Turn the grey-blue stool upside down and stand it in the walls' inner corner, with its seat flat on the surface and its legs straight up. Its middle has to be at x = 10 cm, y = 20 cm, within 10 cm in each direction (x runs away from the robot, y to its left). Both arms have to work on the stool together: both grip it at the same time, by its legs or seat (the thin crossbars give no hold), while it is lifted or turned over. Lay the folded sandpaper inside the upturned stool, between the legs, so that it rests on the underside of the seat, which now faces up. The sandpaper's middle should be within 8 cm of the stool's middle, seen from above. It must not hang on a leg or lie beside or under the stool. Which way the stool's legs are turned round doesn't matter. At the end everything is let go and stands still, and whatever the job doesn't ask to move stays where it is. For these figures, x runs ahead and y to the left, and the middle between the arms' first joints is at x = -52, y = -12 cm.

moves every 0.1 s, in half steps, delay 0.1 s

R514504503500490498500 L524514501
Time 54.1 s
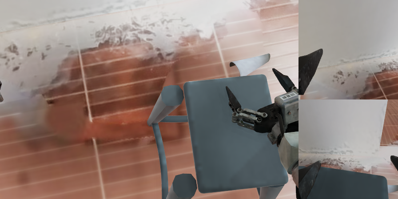C570 R549706338464530588593500537102e616677191 L414705346507524597600498494102e452698192

R527508506499482494500 L549530500500502498500
R551512511501472488500 L586554498502506492500
R557510512499462485500 L599566497502508490500e517494467
R568510517499462484500 L610578493496510483500e503490466
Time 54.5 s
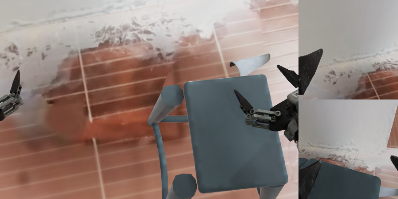C570 R554707338450532581584497554102e626672196 L425711346509521597600496492102e457699190

R564504516499462485500 L609582489492512482500
R561506513499462485500 L608576491483508476500
R560504517501462486500 L610576491471504471500e507500495
R556508516499462485500 L608562495458498468500e504504511
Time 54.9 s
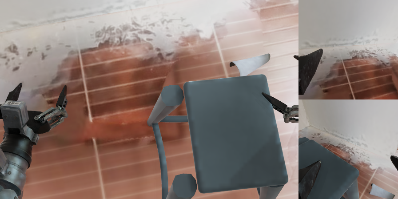C570 R565708340432538562564490576102e643662210 L447728344518529594597479488102e460698187

R555510518499462485500 L608560493445494470500
R550516517499462487500 L596536502445488470500
R546524516496462489500 L585526506445484470500e356490569
R540536515496462489500 L573542493434482474500e348484600
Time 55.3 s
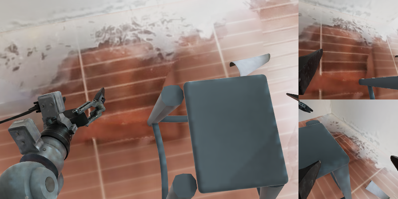C570 R573709342421544543541486590102e651655225 L465738343522552582590457504102e461700192

R535544516498462489500 L589552484423480469500e400492632
R526562514498464491500 L588556480415476467500e471506651
R519572516498466491500 L584552481413474467500e525512661
R505576513497472493500 L583542485415472465500e549508662
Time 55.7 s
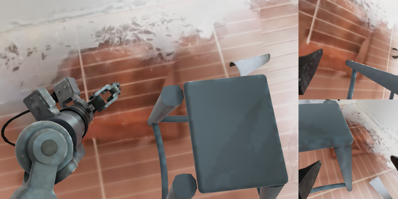C570 R579720343415551514508486599102e650657247 L477746342523578558577448538102e446699212

R499572514497478495500e460532579 L579532493420470464500e550496656
R494574511497482497500e464522572 L563526501429468468500e534482636
R492576509498484498500 L546528506440468475500
R485576503498486498500 L541534501442468475500
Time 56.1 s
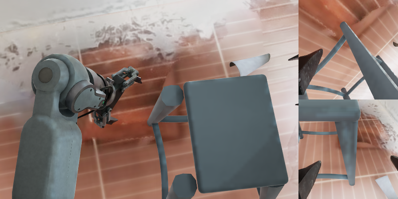C570 R579732345416554500492487599102e643663260 L491751339535591522555461574102e453699237

R481574504498488500500 L533538499441470477500e452444598
R481554504498494500500e475506542 L525538499454476484500e480458573
R483540502e490492528 L518538500467482491500
R497522497 L515522497482490496500
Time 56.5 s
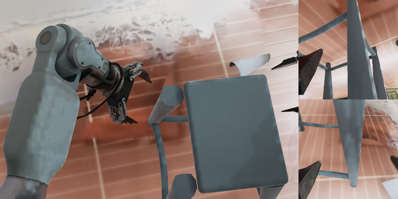C570 R574747345416554493483487598102e634669270 L501756339550587495530488594102e446689256

R498508498 L506508499494496499500
Le491496502
Le491496502
L496500499
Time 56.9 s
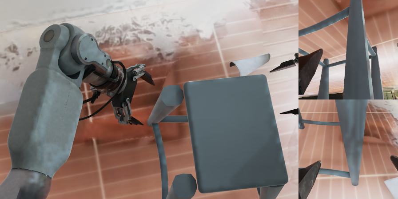C570 R574749345417555492483488598102e634668271 L503758339551585492527492596102e447688258

hold
hold
hold
hold
hold
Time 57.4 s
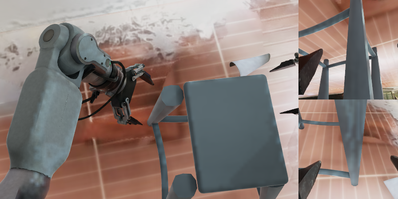C570 R574749345417555492483488598102e634669271 L503758339551586493527492596102e447688258

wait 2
R478514497500498500500 L511524496
R456530495 L520548494
R437540490500498498500 L532568486
R435542490e481514510 L535572487500500502500e503496507
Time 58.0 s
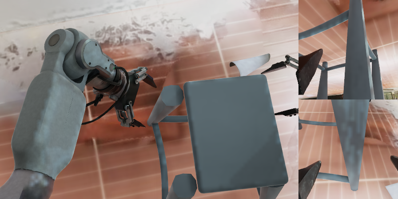C570 R568753345417555492483488598102e632671272 L505764339551586493527491596102e448688258

R447532489e485508511 L529556488e494492511
R465522490 L512540492
R486510497 L504516501
R496504499 L504504501
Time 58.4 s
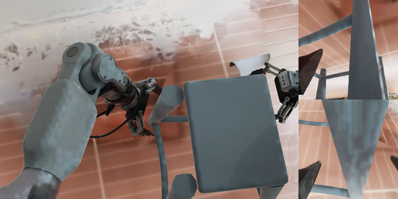C570 R559759344417555492482487598102e629673273 L510774337551586493527492596102e449688259

hold
hold
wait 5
R500500500500498500460 L500500500500500500460
R500500500500498500460 L500500500500500500460
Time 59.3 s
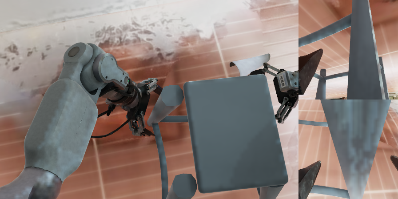C570 R558759344417556492482488598097e629673273 L511774337550586493527492596097e449688259

R500500500500500500460 L500500500500500500460
R500500498500500500460 L500500500500500500460
R500500498500500500460 L500500500500500500460
R500498500500500500460 L500500500500500500460
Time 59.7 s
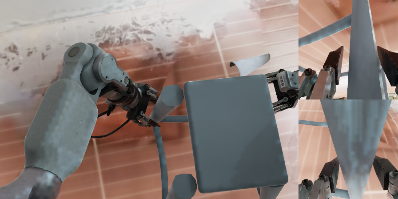C570 R558759343417556491482488598049e628673273 L511774337550586493527492596048e449688259

R500498500500500500465 L500500498498500500465
R500498500500500500465 L500500498498500500465
R500498500500500500465 L500500498500500500465
R500474500504498499490 L502478498502498498490
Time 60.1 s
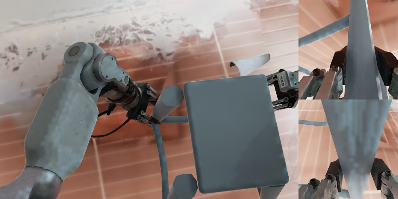C570 R558759343417556491482488598037e629672273 L511774337551586493527492596036e449688259

R502450500507498497490 L504458499507498497490
R502412500522494491490 L509432504523494489490
R500390498536490485490 L512418503536490483490
R492386490542484486490 L509420496541488482490e446526388
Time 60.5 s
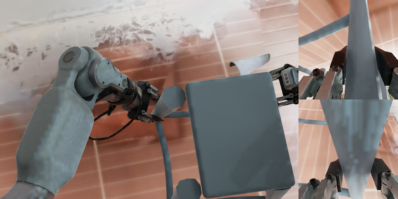C570 R559751343420560494480482596037e636667269 L512767337553585500524484596036e445690254

R486394489544482487490 L503428495543486483490e459522385
R479406483543480489490 L498436489543486483490
R474414480543478491490 L493442486543486483490
R468422477542478495490 L485446486542486485490
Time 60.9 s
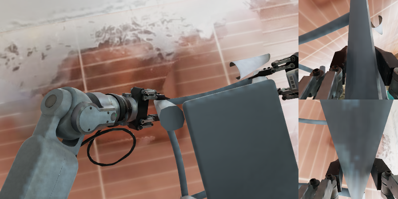C570 R558728342427568507465454581037e650650261 L514751337563570534509450586036e437695228

R463426474542476497490 L481450484542486486490
R458432468541474499490 L476454480543484489490e502496388
R456438466539472500490 L474456478543484489490e509492391
R455446460536470502490 L471460473541486490490
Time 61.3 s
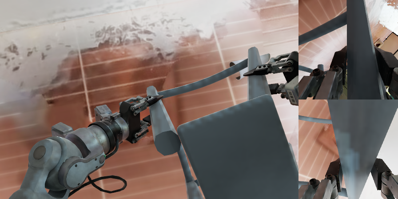C570 R552715339428567516451434557037e656639256 L510741335564548560494425566036e434695205

R455450460538468502490 L469462473541486492490
R456458458536468504490 L469464473542486495490
R458462458533468507490 L470468469542488497490
R461468461533466509490 L470470467541490499490
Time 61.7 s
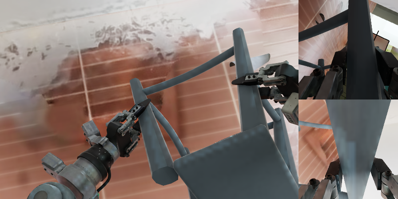C570 R545707333424563518443423528037e658633254 L504734332559526577486410541036e436692190

R463472461533466509490 L473470465541490501490
R467478464531466509490 L473476464538490504490
R466480466531466509490 L475478466538490506490
R470486469530466511490 L477482466539492508490
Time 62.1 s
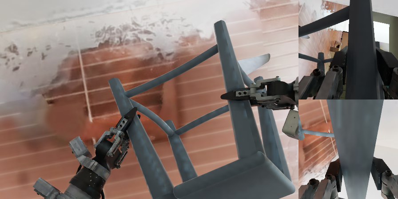C570 R538702325418555512444417494037e658633253 L497726326552501586485402510036e438689181

R472488469528464512490e494520511 L479484465539492510490
R475496474526464512490e490522518 L481490465536494514490
R478498479528464512490 L483492464533494517490
R479504481528464512490 L484496468532494521490
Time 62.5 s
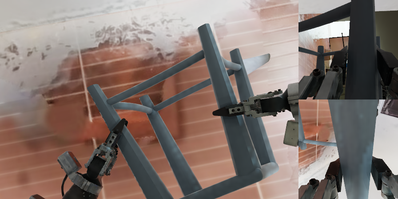C570 R533702318412548498457420458037e656638255 L490721319546477585495403476036e439689180

R479506483526464512490 L484498468532494523490
R480510490526464512490e479526540 L486502472529494527490
R479512493526464512490e477520548 L485504474529494529490
R480518496526462512490 L485504476528494533490
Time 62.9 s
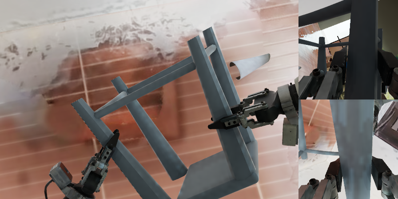C570 R530706315412545484476430433037e652646261 L487719313547465581513412454036e439689180

R478524497528462512490 L482508480527494536490
R479530504528464512490 L483510482525494538490
R478534506528464512490 L483512486522494540490
R477540511528466510490 L484516490519494543490
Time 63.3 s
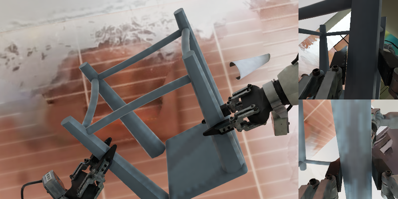C570 R527713314416546470500446416037e645653270 L484720309554463576537430439037e437689181

R476544515529466508490e454526553 L481518492517494545490e489492494
R473550519529468508490e452524553 L480520496515492544490e490490490
R473554523529470506490 L480520500515492544490
R470560524529474506490 L479526504511492545490
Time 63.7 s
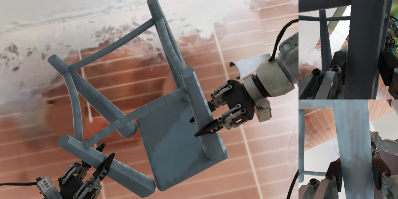C570 R523723317421549462522464409037e637659278 L482724307561471574556450434037e434687180

R467562530529478506490 L478528508509492545490
R467568532530480504490 L478530509507492544490
R464572535532482505490e453504545 L477532511506492546490e507492477
R457578538531486507490e453498545 L475538513504490546490e518496475
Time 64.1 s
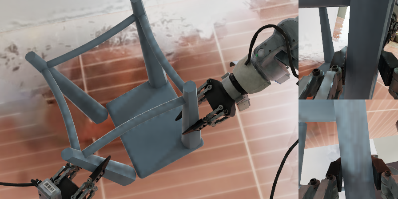C570 R516738323427556460540488409036e625665286 L477733308564491576574479436037e430683177

R459588538532488505490 L474544515502488546490
R465584531526492504490 L479548512500492537490
R470576526520496502490 L481546512500494529490
R482558519512500501490e467494528 L488540508501496516490
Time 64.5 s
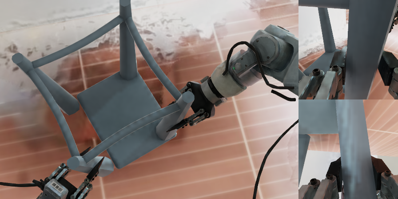C570 R508755329429561466548509413036e615667293 L472744310559510580580503440037e432683174

R491540512e477482530 L492530507501498506490e525518505
R497518512 L497516505e522514505
R498504510 L495502505
R499500506 L498498502
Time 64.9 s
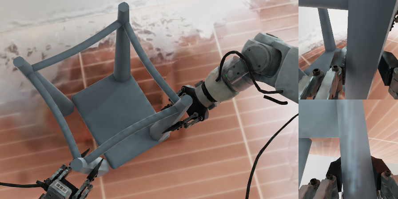C570 R507762330428562468548511413036e611667296 L471750311557513581581507442036e436685175

R499500506
R499500506
R499500506
R499500506
R501500504
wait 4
R502500502500500500540
R502500502500500500540
R502500498500500500540
R498498489500498500527e500476520
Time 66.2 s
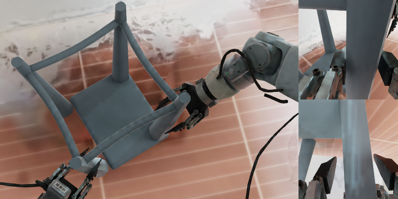C570 R507762332428562470547512413065e611666297 L471749311557513581581508442036e436685175

R520482500498500500513e516460522
R550468513496500499506
R587464543486524499500
R606468558476542497500
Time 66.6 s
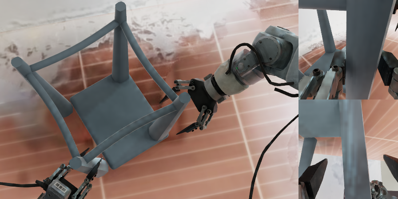C570 R513758334427561470544510411085e616661298 L471749311557513581581508442036e436685175

R608488560464560494500
R594506557458570495500
R580520546456572497500
R572522546456574495500
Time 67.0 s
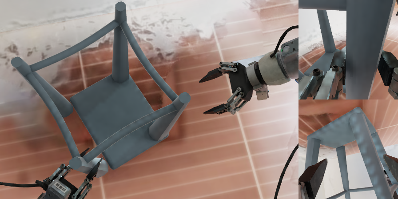C570 R532755346420558486508487401085e626658292 L471749311557513581581508442036e436685175

R563522540456574495500
R554518534458572495500
R549518531456570497500
R545514530456570497500
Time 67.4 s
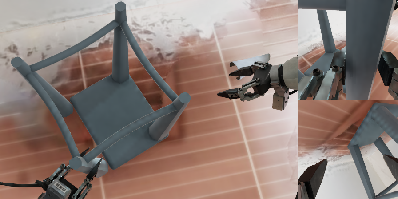C570 R548760357423562514450455426085e635657282 L471749311557513581581508442036e436685175

R545514528456570495500
R542512525456570495500
R540510525458570497500
R538508524458570497500
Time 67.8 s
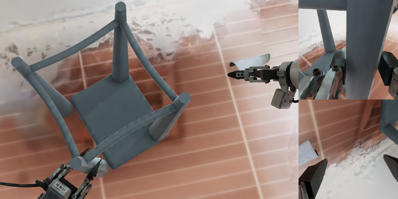C570 R559762365438571532422441479085e639657276 L471749311557513581581508442036e436685175

R542510523456570495500
R538506524456568497500
R535506526456568497500
R540508531454570496500
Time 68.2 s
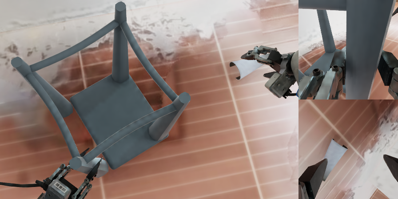C570 R569764371458584534426446540085e638660276 L471749311557513581581508442036e436685175

R542512534456572497500
R545518536456572495500
R531532527464554496500
R519538525476536497500
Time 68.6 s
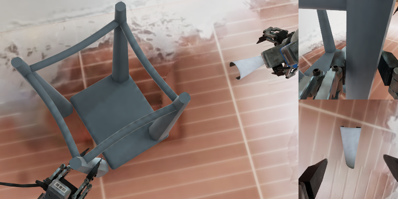C570 R577766377474593525454466582085e630664282 L471749311557513581581508442036e436685175

R513530507486518497500
R505512497494506499500
R499502494
R495502493
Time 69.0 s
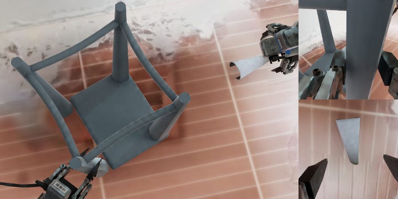C570 R579771381479596520468474591085e623667287 L471749311557513581581508442036e436685175

R495502493
R495502493
R497502493
R499502496
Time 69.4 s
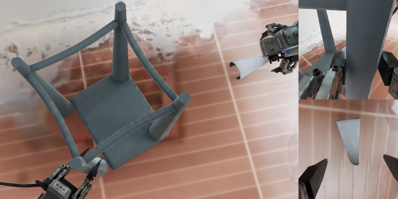C570 R579771381479596519468475591085e622667287 L471749311557513581581508442036e436685175

hold
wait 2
R491526502
R484552509
R479572510
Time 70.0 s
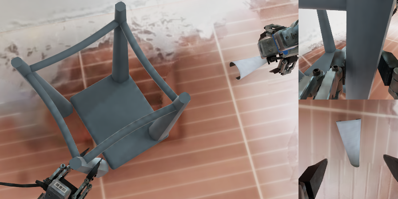C570 R577774381479596519467475591085e620668289 L471749311557513581581508442036e436685175

R485578513
R491568512
R498558508
R504538509
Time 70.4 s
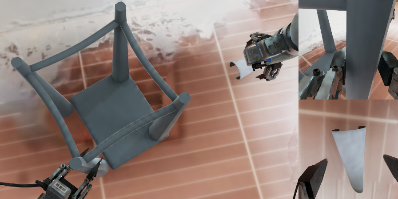C570 R572788383478596519467475591085e608672293 L471749311557513581581508442036e436685175

R505528505
R503512503
R502504500
hold
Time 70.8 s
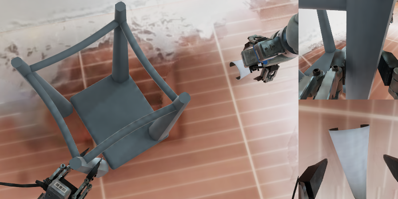C570 R572793384479596519468475591085e602673295 L471749311557513581581508442036e436685175

hold
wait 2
R502500500500500500460
R502500500500500500460
R500500500500500500460
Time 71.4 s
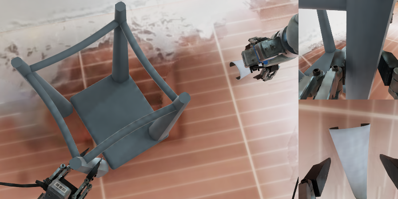C570 R573793384479596519468475591066e602673295 L471749311557513581581508442036e436685175

R500500500500500500460
R500500500500500500460
R500500500500500500469
R500500500500500500476
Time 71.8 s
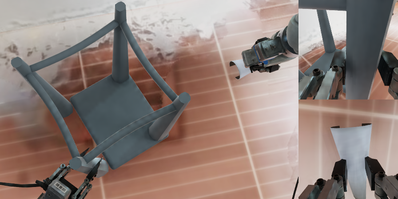C570 R573793384479596519468475591025e603673295 L471749311557513581581508442036e436685175

R500500500500500500476
R500500500500500500476
R501474488
R501450476502500502490
R485440437505500507490
R466442401506500510490
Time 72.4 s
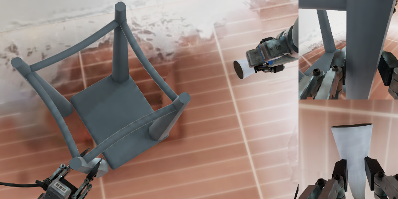C570 R575788382480596519469475592024e609673292 L471749311557513581581508442036e436685175

R440458379506496511490
R425468382508496512490
R414478387510498512490
R411482389508500512490
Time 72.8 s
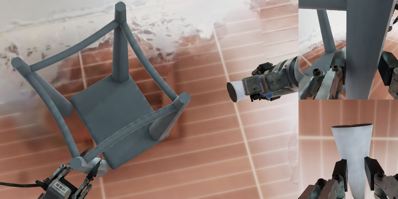C570 R567780362474594524472469591024e629672274 L471749311557513581581508442036e436685175

R401484397508500512490
R398486404508500512490
R393490409507500514490
R388492410507500514490
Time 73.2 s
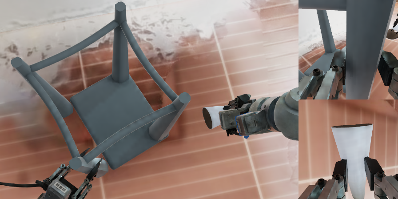C570 R550777342468590531476460589024e634674263 L471749311557513581581508442036e436685175

R387492418510500512490
R383490426510500512490
R379492433509500514490e449554452
R378492441509502514490e440558448
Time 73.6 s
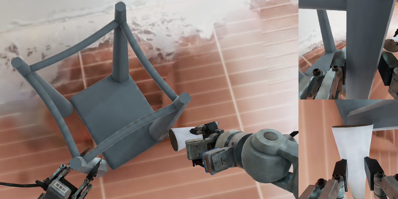C570 R525776326460583539480451585024e627682254 L471749311557513581581508442036e436685175

R378494451509504514490
R375492463511502515490
R381500493515500517490
R389506521518500520490e413542475
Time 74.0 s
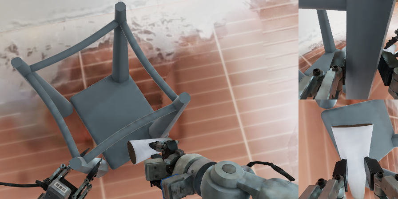C570 R498773318451573547488441580024e613693247 L471749311557513581581508442036e436685175

R426522570514500513490e420532501
R458536601509502508490
R478532614507504504490
R472530592
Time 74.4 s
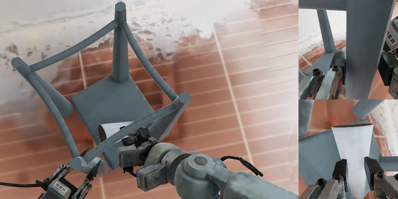C570 R482776332444563554494432573023e598699249 L471749311557513581581508442036e436685175

R472522562
R479514549e468496546
R491512523e487496530
R498506508
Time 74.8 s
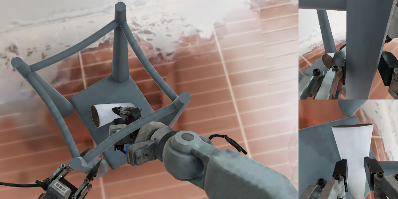C570 R477780344444563554495432573023e589699257 L471749311557513581581508442036e436685175

R501504496
hold
hold
R498500498500500500540
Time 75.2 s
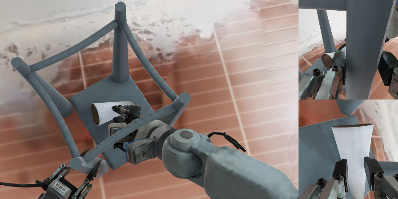C570 R477780345444563554495432573023e589699259 L471749311557513581581508442036e436685175

R500500498500500500540
R500500500500500500539
R500500500500500500520
R517494479500500500507e531494498
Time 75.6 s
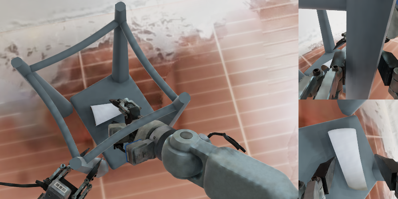C570 R477780345444563554494432573063e590699258 L471749311557513581581508442036e436685175

R534490456e554492485
R555480426499502504500
R563466407498504508500
R570454405495510513500
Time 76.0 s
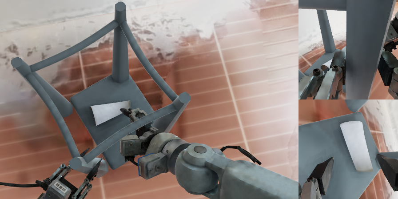C570 R486778334444562555497432574067e600697252 L471749311557513581581508442036e436685175

R570444413494516519500
R570436431489528530500
R571434446485536540500
R563440475484540544500
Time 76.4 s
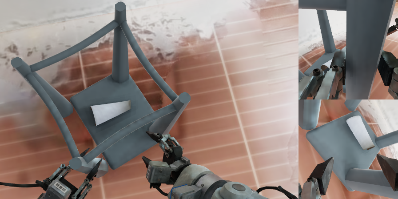C570 R501767318443556560520439577067e616692234 L471749311557513581581508442036e436685175

R556450496484540546500
R548456512484540548500
R548462516482538547500
R544460522480536545500
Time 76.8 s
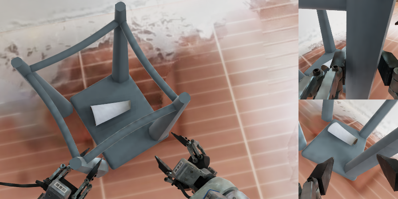C570 R510758316444546568555459573067e621687218 L471749311557513581581508442036e436685175

R543458528480536545500
R528450541482538547500e465502452
R520450551480536547500e454512457
R494468566487524534500
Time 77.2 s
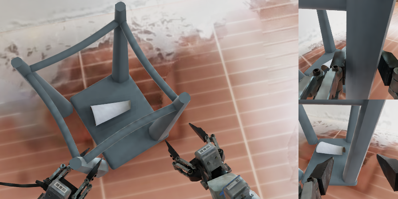C570 R517749322450539577583499555067e616687208 L471749311557513581581508442036e436685175

R477486579493516521500
R472504565496508509500
R479512549
R491512525e496510530
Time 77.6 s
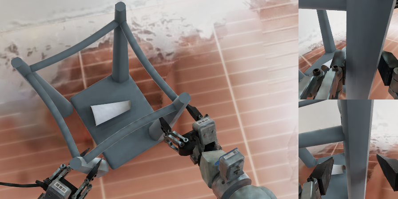C570 R513747335452536580588513546067e606693210 L471749311557513581581508442036e436685175

R496506507e506502518
hold
hold
hold
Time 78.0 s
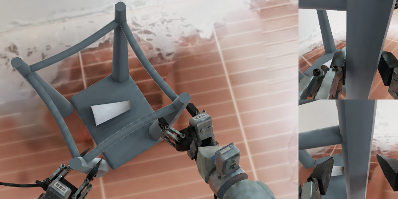C570 R512748337452537580588513546067e606694213 L471749311557513581581508442036e436685175

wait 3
R500500500500500500460
R500500500500500500460
R500500500500500500460
R500500500500500500462
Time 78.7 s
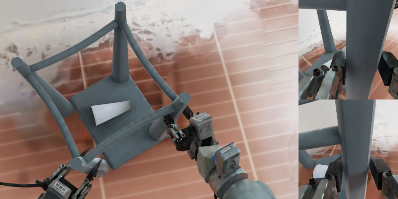C570 R512748337452536580588513546035e606694213 L471749311557513581581508442036e436685175

R502500500500500500468
R502500500500500500468
R500500500500500500468
R496486507500498500490 L497486503500498500490
R491472512500496500490 L494472507500494502490
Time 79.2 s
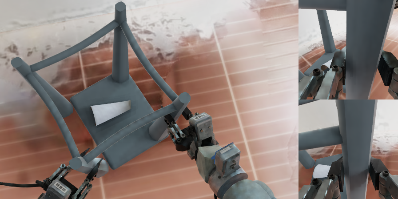C570 R512748337452537580588513546033e606694214 L471749311557513581581508442036e436685174

R475460531502488500490 L486460515500488502490
R461452549502482502490 L480456524500482502490
R443452563503476503490 L470458533500476502490
R432454569503474503490e493516601 L463462537500472502490
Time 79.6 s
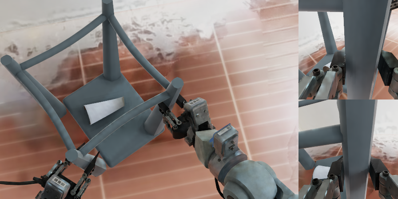C570 R507743343445538574583514554033e606695222 L468743313549516586586507450036e437683170

R422466567502474500490 L454472535497474503490
R415472563504476501490 L448480532495474503490
R408482556503478503490 L441490528497476503490e525508497
R407488550502478502490 L439496526498480502490
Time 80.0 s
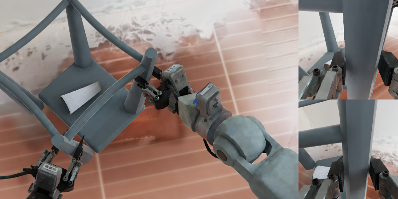C570 R494738355434537565573513567033e603698240 L461739319534519592593507464037e441683167

R405498543500482500490 L432504522496482501490
R402500538502484500490 L426510519495484503490
R400512528502486502490e442492578 L422522512495486503490
R401518522502488502490e441488573 L420530509493488503490
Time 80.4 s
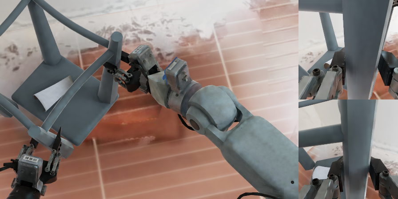C570 R473739364425537555563514577033e591699257 L445740324520522596597507478037e443685169

R416526511502492500490 L430538503493492503490
R431526506502494500490 L443540500495494503490
R458526503 L465538499
R475522503e487490530 L482534500
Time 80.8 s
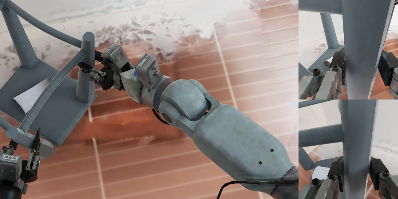C570 R459745366422537551559514580033e581697267 L433746325514525596598508484037e442686172

R490514500e501490523 L492520498
R497508497 L500512498
R500502500 L502504498
hold
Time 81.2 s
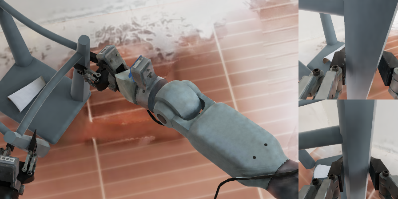C570 R456747366422536551558514580033e579696270 L431749325513525596598508484036e441687173

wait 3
R502500500500500500540 L502500500500500500540
R502500500500500500540 L502500500500500500540
R500500500500500500540 L502500500500500500540
R498498500500498500526e512490519 L500500500500500500522
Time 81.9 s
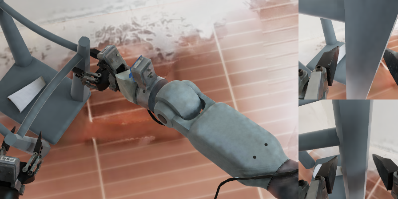C570 R457747366422536551558513580062e581696270 L431750324514525596598508484067e441687173

R524486483500498500512e546492506 L497494477500500500508
R550476466500498498505 L492488451
R562470450 L486486433
R563458446 L487480430
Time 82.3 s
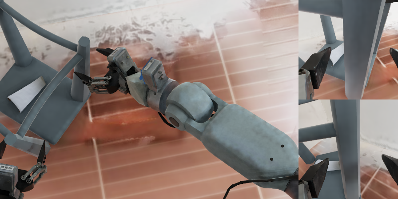C570 R464746363422538550558513580081e589695269 L431748318514525596598508484081e441684169

R552462456 L490484443
R536470465 L491488457
R515482479 L492492480
R502492492 L493496492
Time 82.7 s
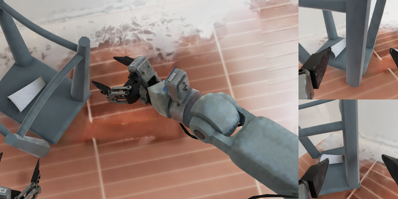C570 R474740355422537550558513581081e601694263 L430745308514525596598508484081e442678161

R497496497 L496498499
R498498498 L496498499
R498498498 L496500499
R497498497 L494500499
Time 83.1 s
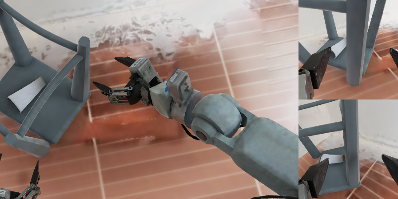C570 R474740355422537550558513581081e602694262 L430745308514525596598508484081e442677160

L496500499
hold
hold
hold
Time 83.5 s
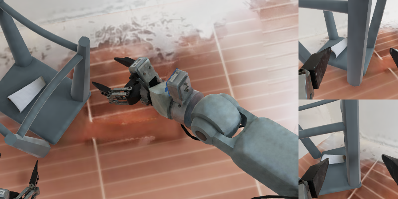C570 R474739355422537550558514580081e602694262 L429745308514525596598508484081e441677160

hold
hold
hold
hold
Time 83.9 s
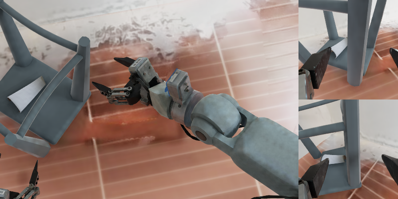C570 R474739355422537550558514581081e602694263 L429745308514525596598508484081e441677160

hold
hold
hold
hold
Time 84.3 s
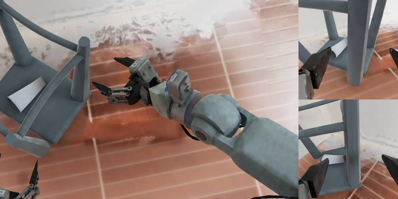C570 R474739355422537550558514581081e602694263 L429745308514525596598508484081e441677160

hold
hold
hold
hold
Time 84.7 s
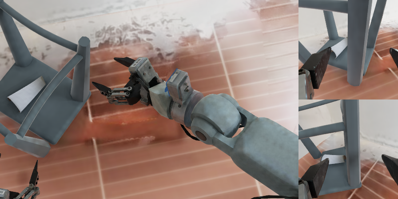C570 R474739355422537550558514581081e602694263 L429745308514525596598508484081e441677160

done
